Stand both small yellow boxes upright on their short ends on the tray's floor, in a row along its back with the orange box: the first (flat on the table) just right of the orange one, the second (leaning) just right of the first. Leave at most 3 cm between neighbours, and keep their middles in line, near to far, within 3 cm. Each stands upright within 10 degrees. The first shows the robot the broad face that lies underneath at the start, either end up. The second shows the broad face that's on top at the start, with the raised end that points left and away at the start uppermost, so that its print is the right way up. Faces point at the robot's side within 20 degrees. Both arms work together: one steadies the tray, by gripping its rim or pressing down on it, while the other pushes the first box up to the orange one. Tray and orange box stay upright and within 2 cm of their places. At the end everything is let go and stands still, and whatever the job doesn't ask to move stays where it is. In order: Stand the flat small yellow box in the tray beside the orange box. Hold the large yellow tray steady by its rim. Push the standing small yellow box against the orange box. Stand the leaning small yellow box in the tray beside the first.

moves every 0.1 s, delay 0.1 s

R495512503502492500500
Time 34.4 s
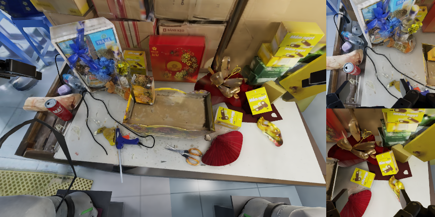C560 R602579319501589546600501496088e582530170 L395575326502587549600501496088e408531175

R490524505505485501500
R486535508507478501500
R482541510509474502500
R480542510510472502500
R480542510511471502500
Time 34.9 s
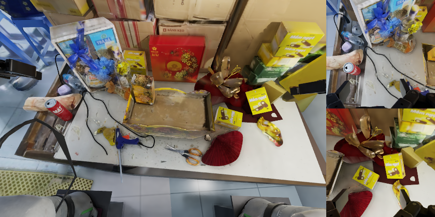C560 R599589321490587549599502515088e589530170 L395575326502587549600501496088e408531175

R480541511511471501500
R481541511511471501500
R483542512510471500500
R484543512510472499500
R485544513510472499500
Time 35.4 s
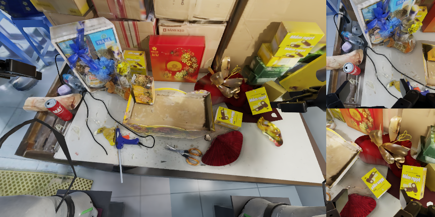C560 R591604323469580551587503549088e606531174 L395575326502587549600501496088e408531175

R485544514510472499500e579506541
R484544513511472499500e573507546
R485543513511472500500
R488543514510473499500
R493545516510474498500
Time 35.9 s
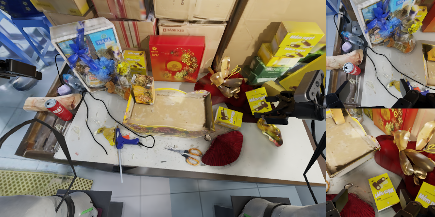C560 R583621326449573546565498576088e631533187 L395575326502587549600501496088e408531175

R498536515508481497500
R500539515507483496500
R501541515507484496500
R501544515507484496500
R503547516506488497500
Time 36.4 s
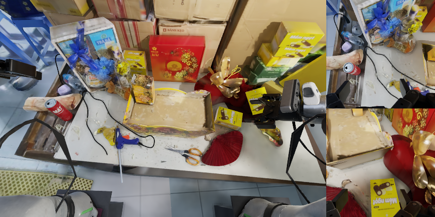C560 R579635329438569537545492589088e646536205 L395575326502587549600501496088e408531175

R505546517505491497500e526518550
R507542516504494497500
R507532513504495497500
R506525512504497498500
R505520511504498498500
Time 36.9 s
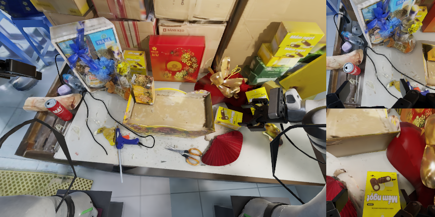C560 R579650332435569533536490593088e654541221 L395575326502587549600501496088e408531175

R504517511504499499500
R503515510503499499500
R503512510503499499500
R503511510504499500500
R503510509504499500500e509515508
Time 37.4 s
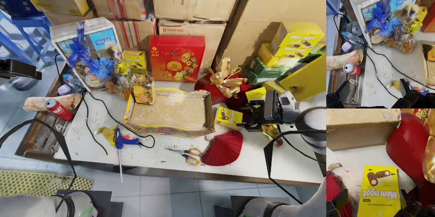C560 R580656334436570532535489593088e656543227 L395575326502587549600501496088e408531175

R502510509504499500500
R502509509504500500500
R501506508504500500500
R501504508504499500500
R501502507504499499500
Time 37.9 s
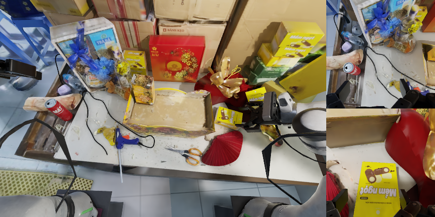C560 R581659335436569533535489593088e657545229 L395575326502587549600501496088e408531175

R501501506503499499500
R501501506503499499500
R501501505503499499500
R501501505
R500501503
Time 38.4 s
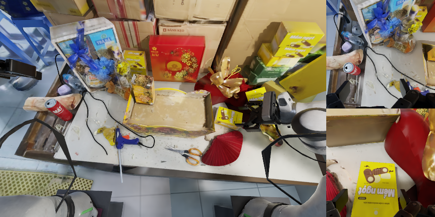C560 R581659336436569533535488593088e658546230 L395575326502587549600501496088e408531175

R500501502
hold
hold
hold
hold
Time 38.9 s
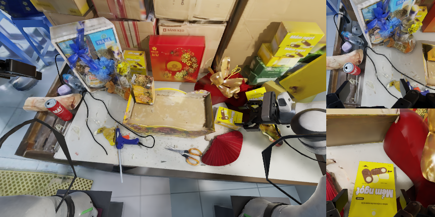C560 R581659336436569534534486593088e658547230 L395575326502587549600501496088e408531175

hold
R499503498
R499507497
R499511497
R498513498
R499512499
R499508501
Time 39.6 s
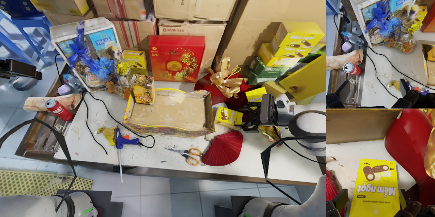C560 R581662336436569534534486593088e659548232 L395575326502587549600501496088e408531175

R500507502
R501507503
R502505504
R502503506
R501501506
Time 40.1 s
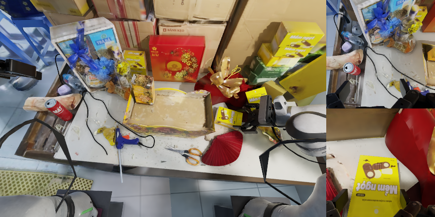C560 R581665336436569534534486593088e659549234 L395575326502587549600501496088e408531175

R501501504
Re502505499
hold
hold
hold
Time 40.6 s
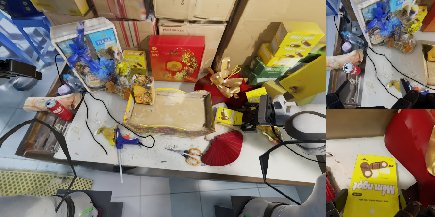C560 R581665337436569534533485593088e660550235 L395575326502587549600501496088e408531175

R500499500499502502500
hold
hold
hold
R501499499
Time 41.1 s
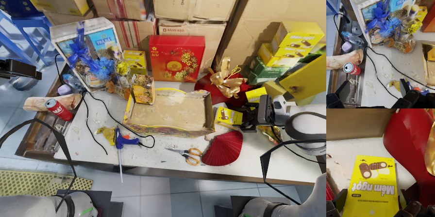C560 R581665338436568535535486593088e660552235 L395575326502587549600501496088e408531175

hold
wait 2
R499500498
R499500499499500500500
R500501500498500501500
R500504500
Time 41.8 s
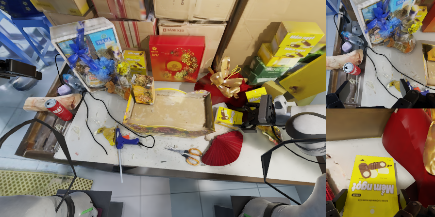C560 R581665338436568535536486592088e661552234 L395575326502587549600501496088e408531175

R500507501
R501507502
R500509502
R499511502
R499512502
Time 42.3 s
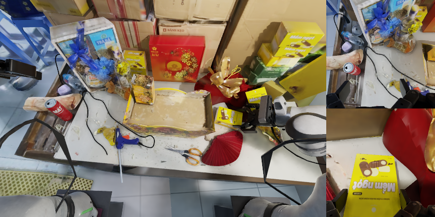C560 R582667337435568535536488592088e661553234 L395575326502587549600501496088e408531175

R499511503
R499508503
R499506504
R500505504
R500504504
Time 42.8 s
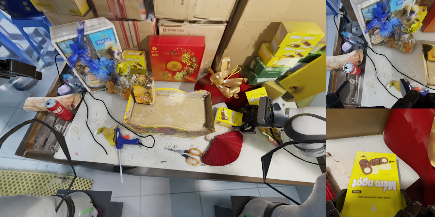C560 R581668337435568534537489592088e662554235 L395575326502587549600501496088e408531175

R500504504
R500503503
R500502503
R501501502
hold
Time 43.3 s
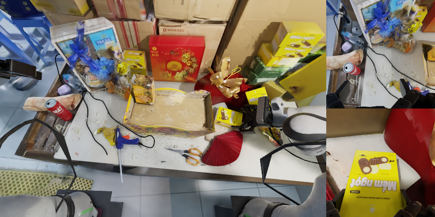C560 R581670337435568533535489593088e662554236 L395575326502587549600501496088e408531175

hold
hold
hold
hold
hold
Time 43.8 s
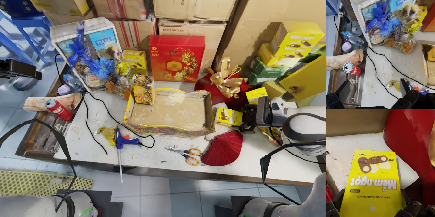C560 R582670338435568534535488593088e662554237 L395575326502587549600501496088e408531175

hold
R499499499500501500460
R499499499500501500460
R499499499500500500460
R499500499500500500460
R499500499499500500460
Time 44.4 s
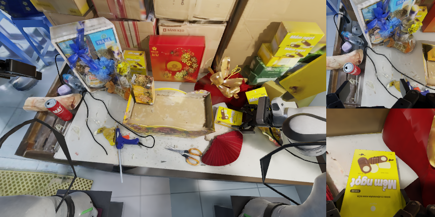C560 R582670338435568535536487592087e661554236 L395575326502587549600501496088e408531175

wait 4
R499484497
R498468495
R498448493494504497490
R499436488488507494490
R501439483481510489490
R503449480476512485490
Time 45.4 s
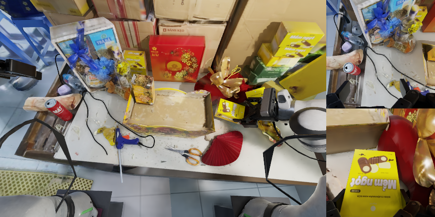C560 R579653341435567537541488591087e658547230 L395575326502587549600501496088e408531175

R504461479473514483490
R505467480472515482490
R506468483473516482490
R508466487474516483490
R507464491474517484490e452466491
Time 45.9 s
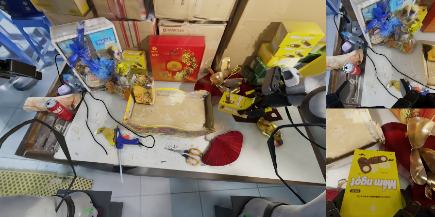C560 R576634336452584526553505584087e638523223 L395575326502587549600501496088e408531175

R506460496475518485490
R502458501476518485490
R498457503477518485490
R492461505477518485490
R488463506477518484490
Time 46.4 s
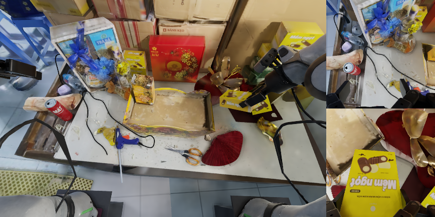C560 R574620334469595508569517570087e625513223 L395575326502587549600501496088e408531175

R481468508476518484490
R474471511476518484490
R467476514477518484490
R463480516478517483490
R472485514483513485490
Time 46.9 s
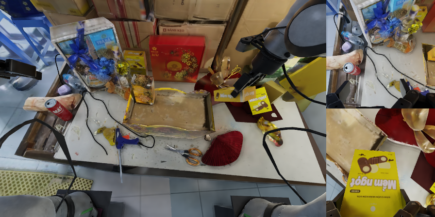C560 R563611335481597488583523550087e610507234 L395575326502587549600501496088e408531175

R470489515484512486490
R467491514484512486490
R466491513484512488490
R462491515484512487490
R459492516483512486490
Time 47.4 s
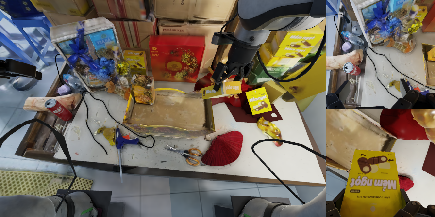C560 R550609339489595472591521535087e587505248 L395575326502587549600501496088e408531175

R459493516484512486490
R457493517484512486490
R455494517483512486490
R457493516484512487490
R457494516483512487490e451546551
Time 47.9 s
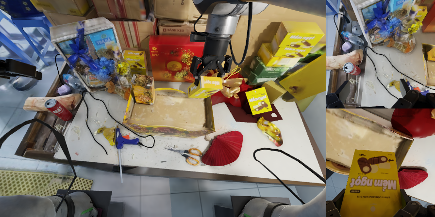C560 R533609342495590457597515520087e563512261 L395575326502587549600501496088e408531175

R457494516483512487490
R458493515483511488490
R458498516484511489490
R459502516485510489490
R462505515486509489490
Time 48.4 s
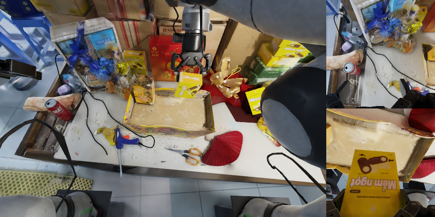C560 R517610347496582443600508505087e549527276 L395575326502587549600501496088e408531175

R471504512488507490490
R481506510491505492490
R490506508494503494490
R494504505496502495490
R496501502496502496490
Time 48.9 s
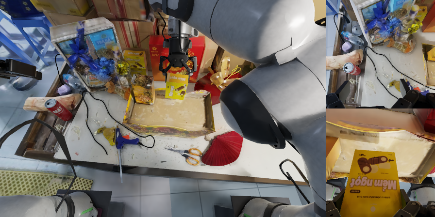C560 R508617351498577436600502499087e544542288 L395575326502587549600501496088e408531175

R496498499496502497490
R496496498496502497490
R497496498496502497490
R497496498496503497490
R497497498496503497490
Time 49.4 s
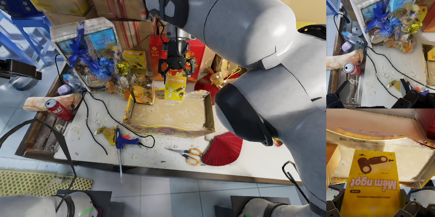C560 R506621353499576435600501499087e544546290 L395575326502587549600501496088e408531175

R497494497496503497490
R498492497497503498490
R498490496497502498490
R498488496497502498490
R498488496497502498490
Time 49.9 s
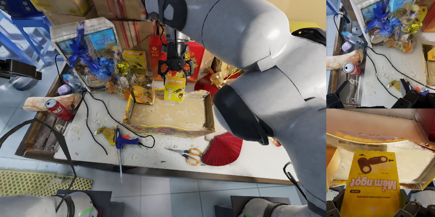C560 R506623353499576435600500499087e544548291 L395575326502587549600501496088e408531175

R499488496497502498490
R499490497497502498490
R500493498498502499490
R500497499
hold
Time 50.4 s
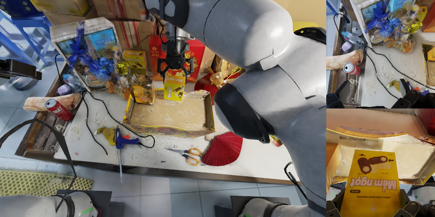C560 R506620352499575434600499497087e544548291 L395575326502587549600501496088e408531175

hold
hold
hold
hold
hold
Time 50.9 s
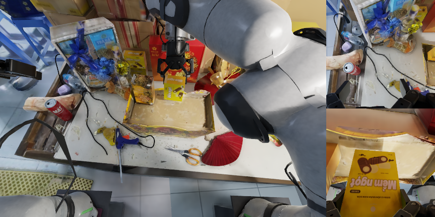C560 R506621352499574433600499497087e544548292 L395575326502587549600501496088e408531175

hold
R500502501
R499505501
R499507502
R499509503500500499490
R499511504
R498511504
R498511505
R498511505
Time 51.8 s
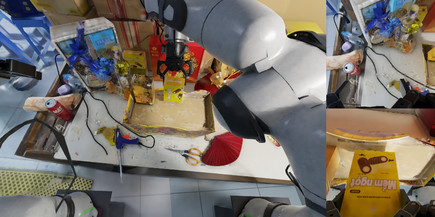C560 R505623352500574433600498497087e544550292 L395575326502587549600501496088e408531175

R499510506
R499511505
R499511505
R498511505
R498512506
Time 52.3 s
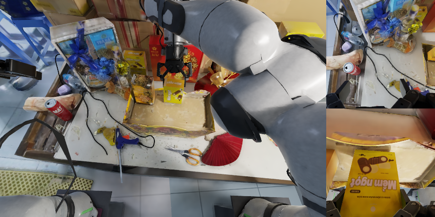C560 R505626352500573432600497497087e544552293 L395575326502587549600501496088e408531175

R498513506
R498513507
R498514507
R498514507
R498514507
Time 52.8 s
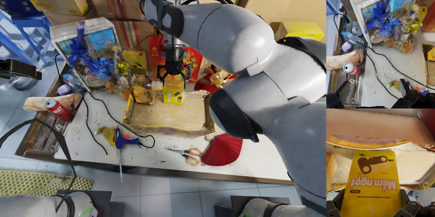C560 R505628352500573431600497497087e543553294 L395575326502587549600501496088e408531175

R498517507
R500500500500500500490
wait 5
R501500500500500500514 L511507499497493497460
L522514497494485495460
R501498500500503500500 L533521496492479493460
R501496500500507500500 L538525494490476492466
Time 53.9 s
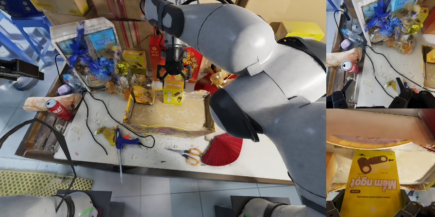C560 R505628352500572431600497497088e544553294 L398577326501588547600498503071e409531176

R500491500500508500500 L537527494489474492476
R499486499500509501500 L535527494489473491486
R499478498500507501500 L534526494489473491500
R499472497500506501500 L534525495488473491500
R499464495500504502500 L535523495488473491500
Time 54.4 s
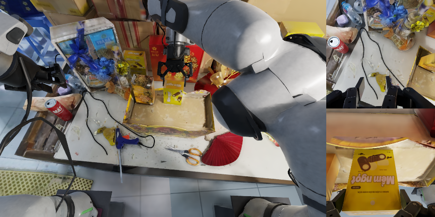C560 R505625353497573432599495490088e545552294 L412587324498593536594489533042e414527180

R499458495500503502500 L536521496488473491500
R504454495502502503500 L536520497489474491500
R509451495504502504500 L536519498489475491500
R510461496504502503500 L528514499491480493500
R521476492508503506500 L529514499491480493500
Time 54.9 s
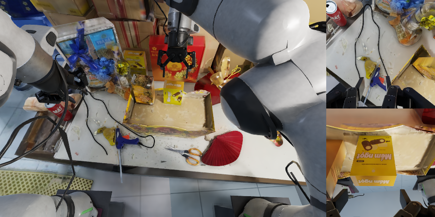C560 R506611354493575434599498487088e547545291 L425595322499597524578486561042e419522186

R521490490507502505500 L520508499493485495500
R531502487512502509500 L525511498492483494500
R540508485516501512500 L529514498491480493500
R549511482520502515500e540423432 L535518497490476492500
R553510476522502517460e555423427 L539520497489475492500
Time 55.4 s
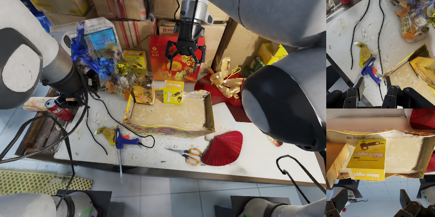C560 R513606356484582445598507483088e551531281 L434601321502599516561486578042e421518192

R553509471522502518460 L540521497488474492500
R547514467522501519460 L541523497488474491500
R540520466522500519460 L542525498488474491500
R528527468522500517460 L540529498489476491500
R519531471521499516460 L539532500491477492500
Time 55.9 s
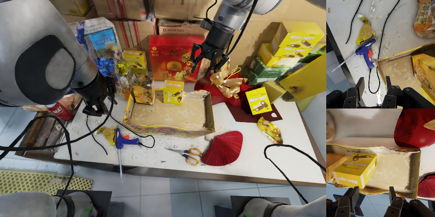C560 R530608356465589471593530481050e568512263 L448610318510599505533492594042e423514200

R511530474518498513460 L533529502493481494500
R503533479517499512465 L527534503495485495500
R496536484518500513475 L523538504496489496500
R494536488517500512485 L519539504497491497500
R493541488518500511495 L515545503498494498500
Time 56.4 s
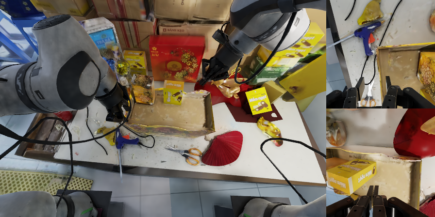C560 R533617352451587490587547487002e580506253 L459622317516599499514499599042e424510210

R492544490519500511500 L513548502499496499500
R493540491518500509500 L510543502499497499500
R494541492516500507500 L508536501
R495539494515501505500 L505527502
R495538496514501503500 L503520503
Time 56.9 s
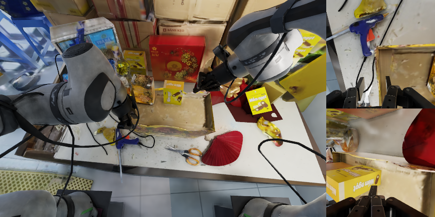C560 R527628351438578507578563494000e579506252 L463637317517599498511500599042e424506223

R498537496512500501500 L502516503
R498531496509499498500 L501513503
R500525497506499496500 L501511502
R500520497505499495500 L500510502
R500516498504499495500 L500509502
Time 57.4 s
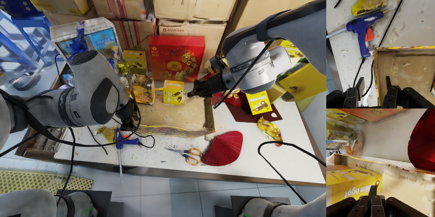C560 R522636351433573515573568499000e573507256 L464642317518598497511501599042e423505230

R500515500504499495500 L499509502e505501505
R501515500504499495500 L499508502e505501504
R501515500504499495500 L499508502
R504515500504499495500 L499505502
R507514500504499495500 L499504502
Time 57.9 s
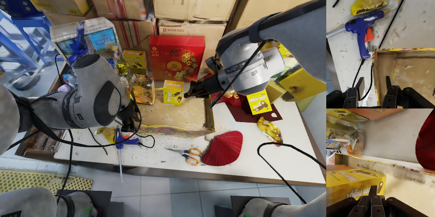C560 R518637351433572515573568499000e571508256 L464644317517598497510501599042e424505232

R509514500504500495500 L499503502
R510513499504500495500 L499502502
R511513499504499495500 L499502502
R511512498504499495500 L499502502
R509511497503499496500 L499502501
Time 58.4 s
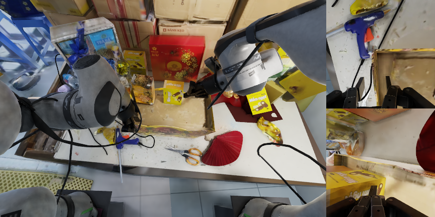C560 R518638352434573516574567500000e570509257 L464645317518598497510501600042e424505233

R507508496502500497500
R505505496
R503501497
R502498499
R500497500
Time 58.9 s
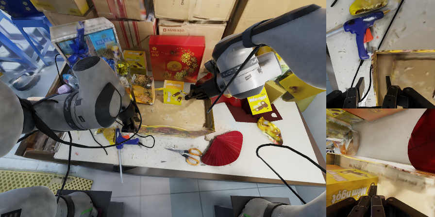C560 R520641351436575517577564502000e569509257 L464645318518598498509500600042e424505233

R499497500
R499497499
R498497499
R499497499
R499497499
R499497499
R499498499
hold
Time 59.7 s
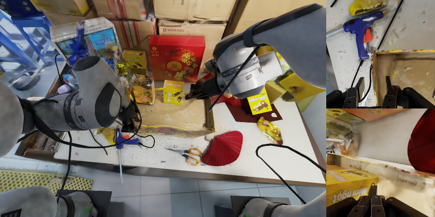C560 R520640351436575518576565502000e569509257 L464645318518598498510500600042e424505233

hold
hold
hold
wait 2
L500499500500500500460
L500499500500500500460
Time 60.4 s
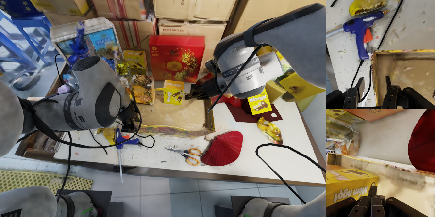C560 R520640351436575518576565502000e569509257 L464645318518598498510500600041e424505233

L500499500500500500460
L500499500500500500470
L500499500500500500480
L500499500500500500490
hold
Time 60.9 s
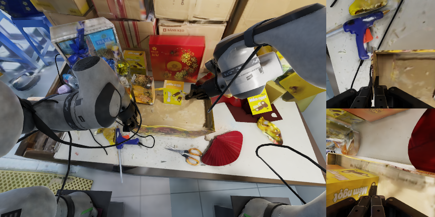C560 R520640351436575518576565502000e569509257 L464645318518598498510500600004e424505233

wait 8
R495500501
R491500501499499500500
R486500502
R483500503
R481500504
R481501505
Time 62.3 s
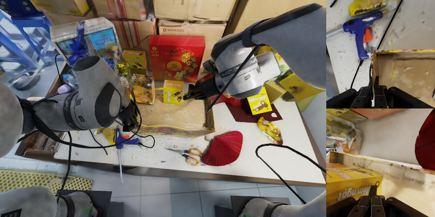C560 R517639350435574517576565503000e569509256 L464645318518598498510500600004e424505233

R482503506
R482505508
R483506508
R484507508498502498500
R486507508499502497500
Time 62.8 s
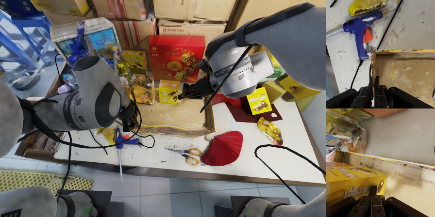C560 R511638350434573516574567503000e567509256 L464645318518598498510500600004e424505233

R488507508499502497500
R488507509499502497500
R488507509499502497500
R491507509499502497500
R493508508499502497500
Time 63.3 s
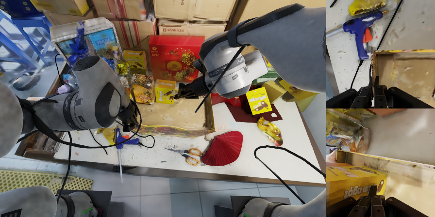C560 R507638351434573516574567503000e565510257 L464645318518598498510500600004e424505233

R496508507499502497500
R498507507500502497500
R498507507500502497500
R498507507500501497500
R498506506
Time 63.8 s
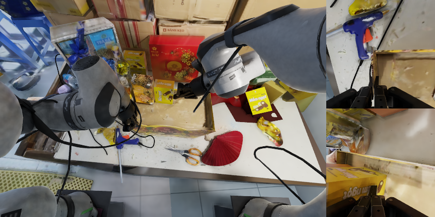C560 R506639351434574516575566503000e564510257 L464645318518598498510500600004e424505233

R499505504
R500504502
R500501501
hold
R501498499
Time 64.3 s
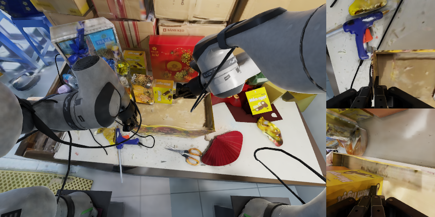C560 R505641353436575516576565502000e561511258 L464645318518598498510500600004e424505233

R501498499
R501498499
R501498499
R501498499
R501498499
R501498498
R501498498
R501498498
R501498498
R501498498
R501498498
R501499498
R502499498
R502500498
R502501498
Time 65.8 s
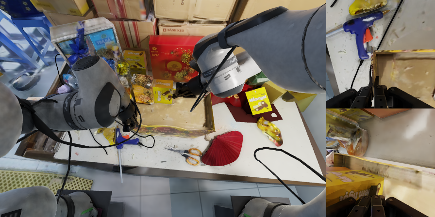C560 R505640353436575517576565502000e562511258 L464645318518598498510500600004e424505233

R502501499
hold
hold
hold
hold
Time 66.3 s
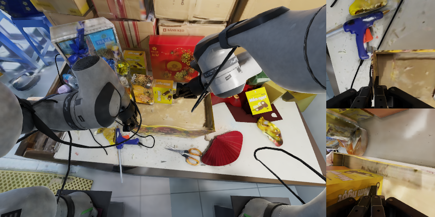C560 R506640352436575516576565502000e562511258 L464645318518598498510500600004e424505233

hold
R513494498 L500501500500500500538
R527489496500500499500 L500501500500500500538
R525488496 L500500500501500500537
R523476493499501497500 L499499506503500500527
R518465489499501494500 L499499507503500500518
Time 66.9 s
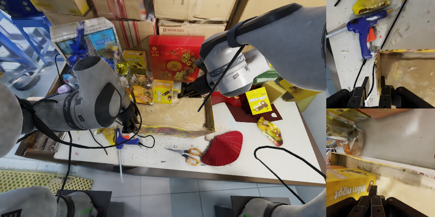C560 R512639352437576516578563503000e566509256 L464645316518598496509502600029e424505233

R515457486500501491500 L499499507503500500508
R508464487500502494500 L499499507
R508462485500502494500 L499499505
R512463483500502492500 L499500503
R516460483500501489500
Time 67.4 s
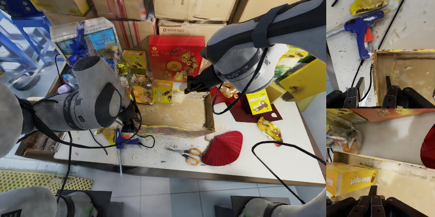C560 R519626350447583515584553503000e581505248 L464645317518598498509500600042e424505232

R510469486500502493500
R522470486500502490500 L500484500
R536473485499502484500 L500467500
R545483486498501481540 L495453500
R547491487498501482540 L490444500
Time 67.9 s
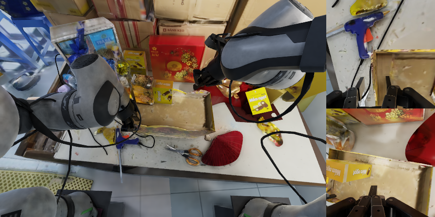C560 R527614346462591517592538505001e595504238 L463642318518598498509500600042e425505230

R546499489497502483540 L485442499
R534505491497502487540 L487455498
R533510492496502487540 L478463497
R535514494496501486540 L470468498
R542516494496501484540 L461469498499502502500
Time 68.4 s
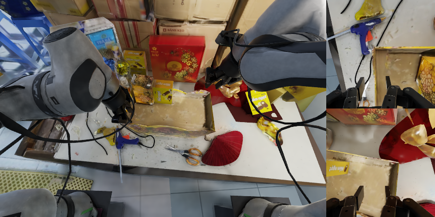C560 R542612345479596519598520504045e598504231 L459626319519598500508499600042e426509214

R534514495496501487538 L466475498499502502500
R535515496497502486529 L463476498499502502500
R537516496497502485519 L460476498499502502500
R542518496497502483510 L454473499499502502500
R534516496496502487500 L461477499499502502500
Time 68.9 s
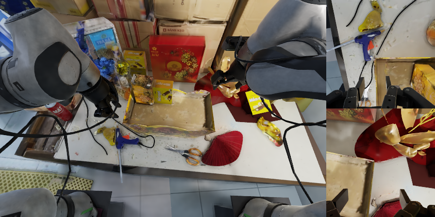C560 R556616345496598519600503505088e597504230 L448617320519598500508498600042e426511208

R536517497496502486500 L463477499498502502500
R540518498496502485500 L464477499498502502500
R546519499496502482500 L462474499498502502500
R535517499496502486500 L470479499
R535517499496502486500 L480485498
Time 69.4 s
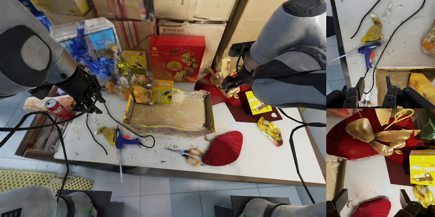C560 R571620344512597519599486505088e596503230 L435610321519598500508498600042e426512206

R538518499497502485500 L489491497498501502500
R545520499497502482500 L493494496498501502500
R535517499497502486500 L495495497
R535519500496502487500 L496496499
R537520503497502486500 L498498500
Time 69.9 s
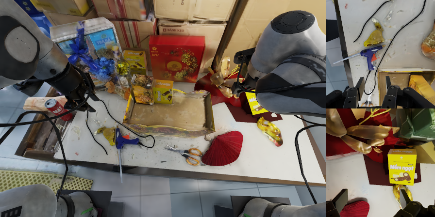C560 R584624344528594519595471505088e594503232 L432608321518598499509499600042e427512205

R544523505497502485500 L499500500
R534520504497503488500
R531525509497503491500
R528528515498502492500
R529530520498502493500
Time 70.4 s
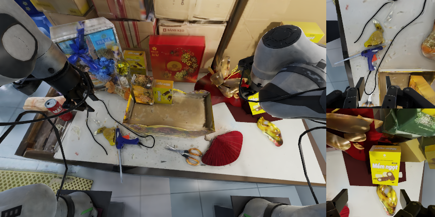C560 R597629345540590518591458505088e591503237 L431607321518598499509500600042e427512205

R526529521498502494500
R522527522498502496500
R517524522499502497500
R514522521
R512520519
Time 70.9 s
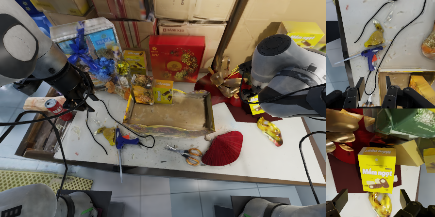C560 R604636349545588517589454506088e588504246 L431607321517598499509500600042e428512205

R511518517
R510516515
R510515515
R509514514
R509514514
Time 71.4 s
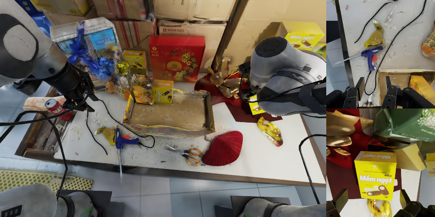C560 R606640352545588517588454505088e586505252 L431607321517598499509500600042e428512205

R508513512
R507511510
R506509509
R506508508
R505507508
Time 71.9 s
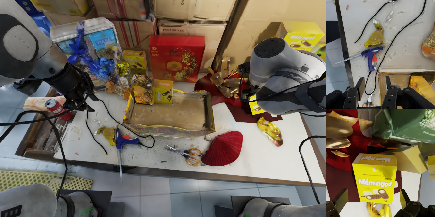C560 R607642353545588517588454505088e585506255 L431607321517598499509500600042e428512205

R505507507
R505507506
R503506505
R502504503
hold
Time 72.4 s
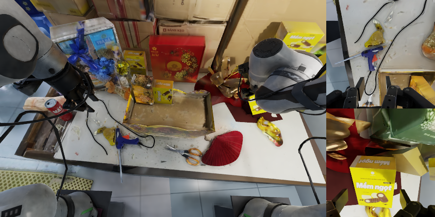C560 R608643355546587516588453504088e584507257 L431607321517598498509500600042e428512205

hold
R499498499
R499498498
R499498498
R499498498
R499498498
R499498498
R499498498
R499498498
R499498498
R499499497
R499500497
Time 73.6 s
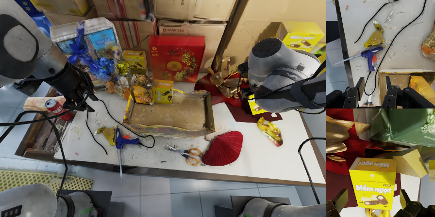C560 R608643356546587516588453504088e584507258 L431607321517598499509500600042e428512205

R500500497
R500501497
R500500498
hold
hold
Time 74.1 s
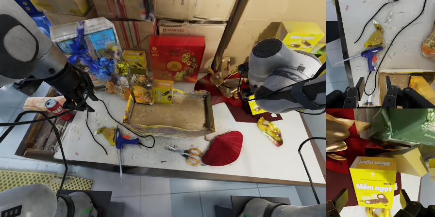C560 R608643355546587516588453504088e584507258 L431607321517598499509500600042e428512205

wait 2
R503505503500499501500
R505509506500498501500
R505510507
R506512509
R506514510499497501500
R507515512499497500500
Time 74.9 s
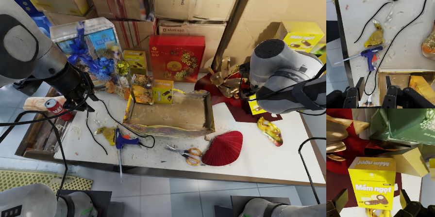C560 R609644356545588517589454504088e584507258 L431607321517598499509500600042e428512205

R507513512
R506512513
R505512515
R503511514
R501511513
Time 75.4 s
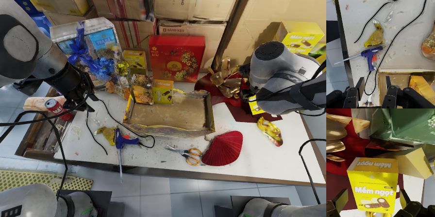C560 R610647356544588516589455504088e584508261 L431607321518598499509500600042e428512205

R501509512
R501508511
R501506511
R501506511
R501505511
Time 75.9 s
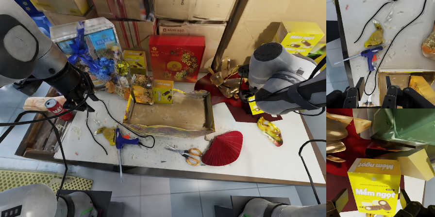C560 R609648357544588516589455505088e583509262 L431607321518598499509500600042e428512205

R501505511
R501505509
R501505507
R501503504
hold
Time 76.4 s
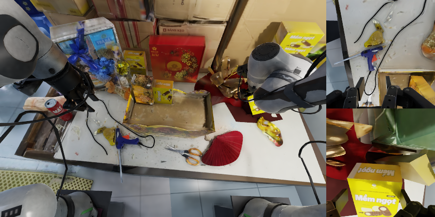C560 R610649359545588517589454506088e582510264 L431607321518598499509500600042e428512205

hold
R500498498
R499498498
R499498498
R499498498
R499498498
R499498498
R499498498
R499498498
R500498498
R500499497
R500500497
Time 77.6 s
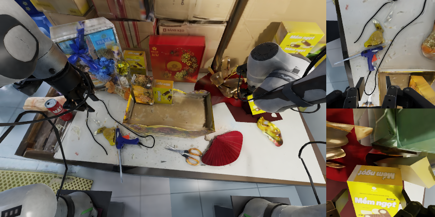C560 R610649360545588517588454506088e582510265 L431607321518598499509500600042e428512205

R500500497
R500501497
hold
hold
hold
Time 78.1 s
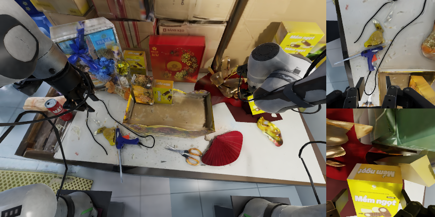C560 R610650359545588517589454506088e582510265 L431607321518598499509500600042e428512205

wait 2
R500500501
R499501501
R500503503
R501505505
R501506505
R503507506502502497500
R505508508503504493500
R506509508504505492500
R506509509503506492500
R506508509502506493500
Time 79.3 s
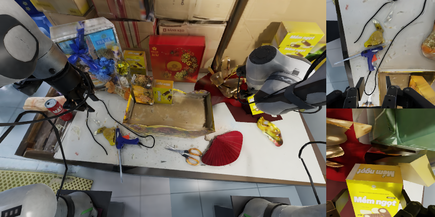C560 R610650359547586518587451505088e582510266 L431607321518598499509500600042e428512205

R505506509501505494500
R505505508501504495500
R504504507501504495500
R504504507501503496500
R504503507501503496500
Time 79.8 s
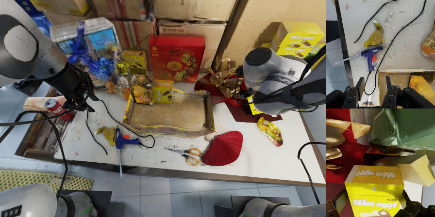C560 R611651360549585518586449503088e581511267 L431607321518598499509500600042e428512205

R503503506501503496500
R503502505501502497500
R502501503
hold
hold
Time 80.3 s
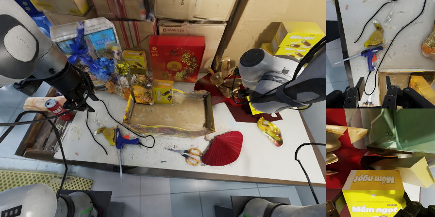C560 R612652362553583518584446500088e579513270 L431607321518598499509500600042e428512205

hold
R499499498
R499499498
R499499498
R499499498
R499499498
R499499498
R499499498
R499499498
R499499498
R499499498
R499499498
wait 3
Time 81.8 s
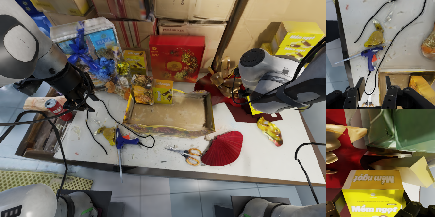C560 R612652361553583518584446500088e579513269 L431607321518598499509500600042e428512205

hold
hold
hold
R500501501500500500460
R500501501500500500460
R500501501500500501460
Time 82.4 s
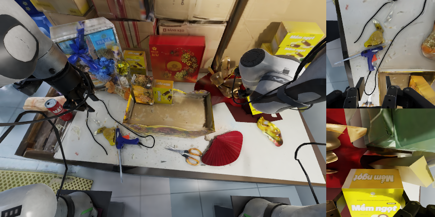C560 R612652361553583518584446500086e579512269 L431607321518598499509500600042e428512205

R499502501499500501460
R499502501500500500460
R499502501500500500460
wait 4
R495486496
R491471491
R484449484503499502490
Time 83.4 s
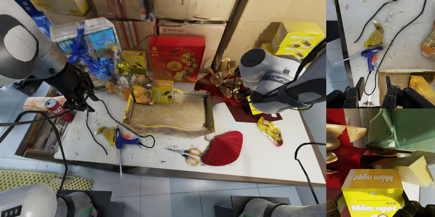C560 R611651361553583518584446500085e580512267 L431607321518598499509500600042e428512205

R479430476507499504490
R475418468511498506490
R483434468508498504490
R483434465511497505490
R478436465514497506490
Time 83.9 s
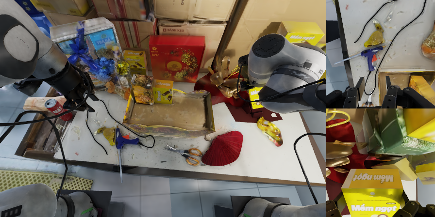C560 R603632359547584528588453496085e587505248 L431607321518598499509500600042e428512205

R469433465518497507490
R463440469519498507490
R462450472519498507490
R463461476517498506490e519512436
R475475482512499504490e512509456
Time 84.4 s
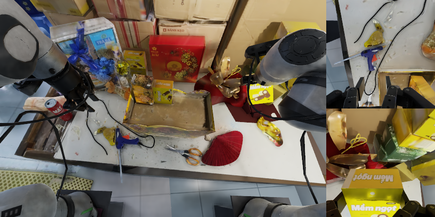C560 R590613351535580548593464492085e599504223 L431607321518598499509500600042e428512205

R472482487512499504490
R469486493513499505490
R462487495515499506490
R470489496512499505490
R468491498513499505490
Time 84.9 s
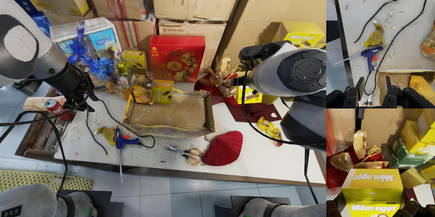C560 R576607348529574561595472489085e600506213 L431607321518598499509500600042e428512205

R466492500513499505490
R460493501515499506490
R468494501512499505490
R466496503512499505490
R463497505512499505490
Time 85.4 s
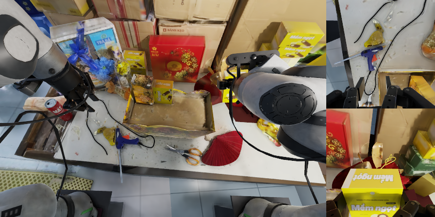C560 R562605347522565573597481488085e598506212 L431607321518598499509500600042e428512205

R457498506513498506490
R463498507511499505490
R461497509511499505490
R458496512513499505490
R453494513515499505490
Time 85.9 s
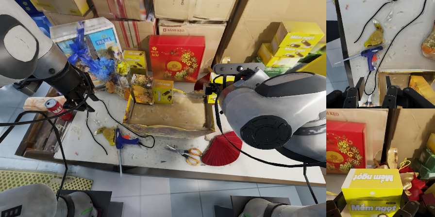C560 R548607345514557581599490490085e594505216 L431607321518598499509500600042e428512205

R461494513513500504490
R461501516512500503490
R462506518512500503490
R461509519512500503490
R464509518511500503490
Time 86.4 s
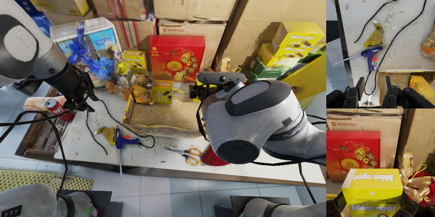C560 R535609346509548587600497491085e589503223 L431607321518598499509500600042e428512205

R471511519508501502490
R478511519506501501490
R484509518505501500490
R487507517505501500490
R489504515505501499490
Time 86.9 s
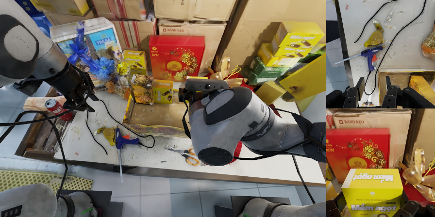C560 R527616349508545589600500491085e581503234 L431607321518598499509500600042e428512205

R490501514505501499490
R490500513505500499490
R490499513506500500490
R491499513506500500490
R492497512505501500490
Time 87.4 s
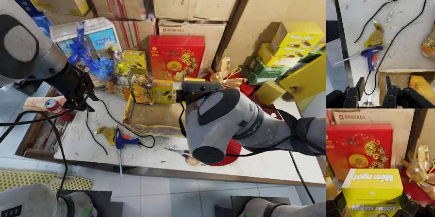C560 R525620350508545589600500491085e578504239 L431607321518598499509500600042e428512205

R493495511505501499490
R493492510505501499490
R494490510505501499490
R495490509505501500490
R496490509505501500490
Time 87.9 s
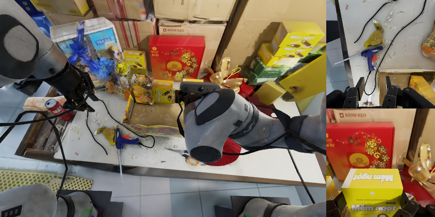C560 R524621351508544589600500491085e576504241 L431607321518598499509500600042e428512205

R496492507504500500490
R497495504503500499490
R499498502
hold
hold
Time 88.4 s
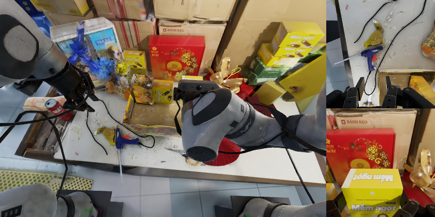C560 R523619353509541591600500490085e575504242 L431607321518598499509500600042e428512205

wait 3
R499502500
R498505500
R497506500499500501490
R495508501
R494509501
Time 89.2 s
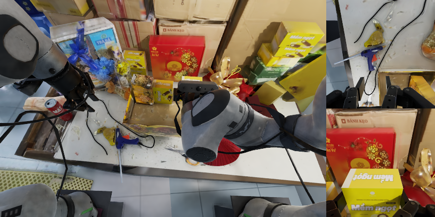C560 R523620353509541591600500490085e575504243 L431607321518598499509500600042e428512205

R494508501499501500490
R494509501
R493509501
R494509500
R496510500498501500490
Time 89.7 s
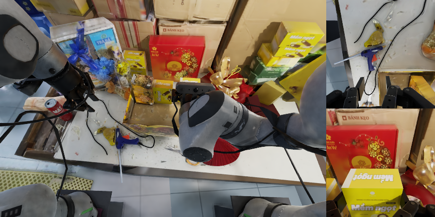C560 R521623354509541591600500490085e573505245 L431607321518598499509500600042e428512205

R497510500
R498509500
R499510500
R499511500
R499510499
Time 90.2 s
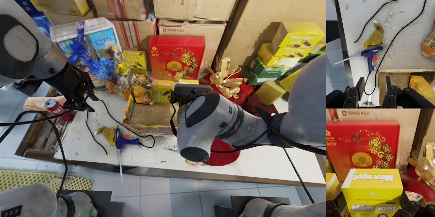C560 R520626354509542590600500490085e571506247 L431607321518598499509500600042e428512205

R500500500500500500490
hold
hold
hold
R500500500500500500514
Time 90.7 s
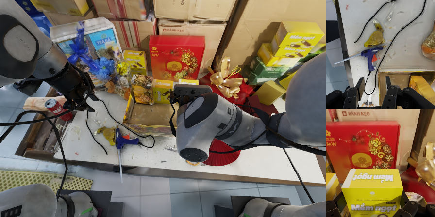C560 R520626354509541591599499490085e571506248 L431607321518598499509500600042e428512205

hold
hold
hold
hold
hold
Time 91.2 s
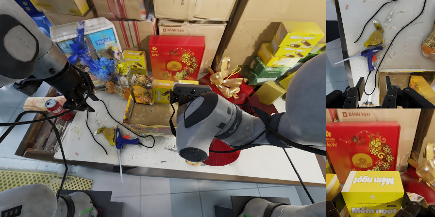C560 R520625354509541591599500490088e571506247 L431607321518598499509500600042e428512205

R501501499
R501501499
R501501499
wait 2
R501497498
R501493498
R501485497
R501477495
R501467493
R501460490
R504450486
R506443483497500499500
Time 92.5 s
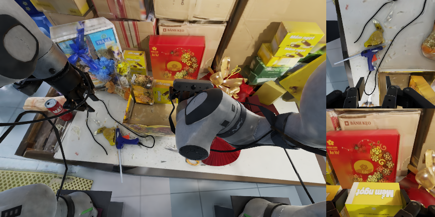C560 R519618355509539591599501489088e574505243 L431607321518598499509500600042e428512205

R523444481494499499500
R540447481492499500500
R552457482491499500500
R555466483491499500500
R548475483492498500500
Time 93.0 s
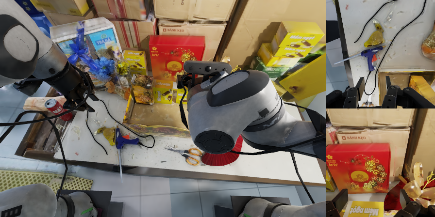C560 R528600352510544589599500489088e587503227 L431607321518598499509500600042e428512205

R534483484494498500500
R526488486494498501500
R521490487495498501500
R519491490495498501500
R517491491495498500500
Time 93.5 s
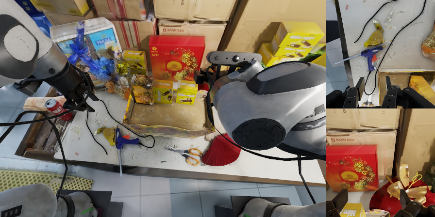C560 R540594350509548587599500490088e596505215 L431607321518598499509500600042e428512205

R515492492496498500500
R512493492496498500500
R511494493496498501500
R510494493496499501500
R510494494496499501500
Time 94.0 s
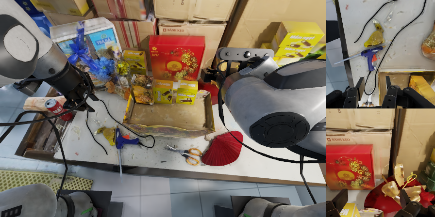C560 R545592349509551586599499490088e599506211 L431607321518598499509500600042e428512205

R508494494497498501500
R505495494497498501500
R503497495498498501500
R501497495
R501498495
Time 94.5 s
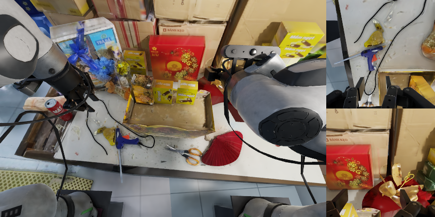C560 R547591348509552585599499490088e601507209 L431607321518598499509500600042e428512205

R501498496
R501498497
R501498497
R501499498
hold
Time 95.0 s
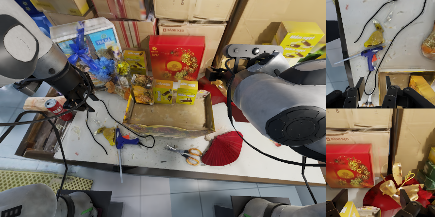C560 R547591347508553585600500491088e601508207 L431607321518598499509500600042e428512205

hold
hold
hold
hold
hold
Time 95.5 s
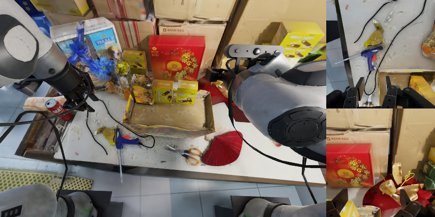C560 R547591347507553585600500491088e602508206 L431607321518598499509500600042e428512205

hold
hold
hold
hold
hold
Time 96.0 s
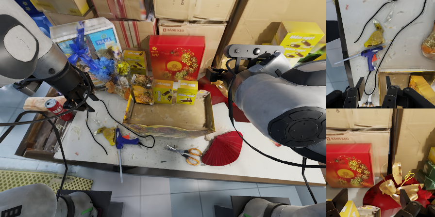C560 R547591347507553585600500491088e602508206 L431607321518598499509500600042e428512205

hold
hold
hold
hold
hold
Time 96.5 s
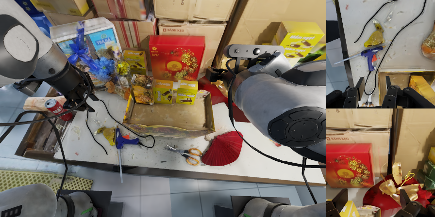C560 R547591347507553585600500491088e602508206 L431607321518598499509500600042e428512205

hold
hold
hold
hold
hold
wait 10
done
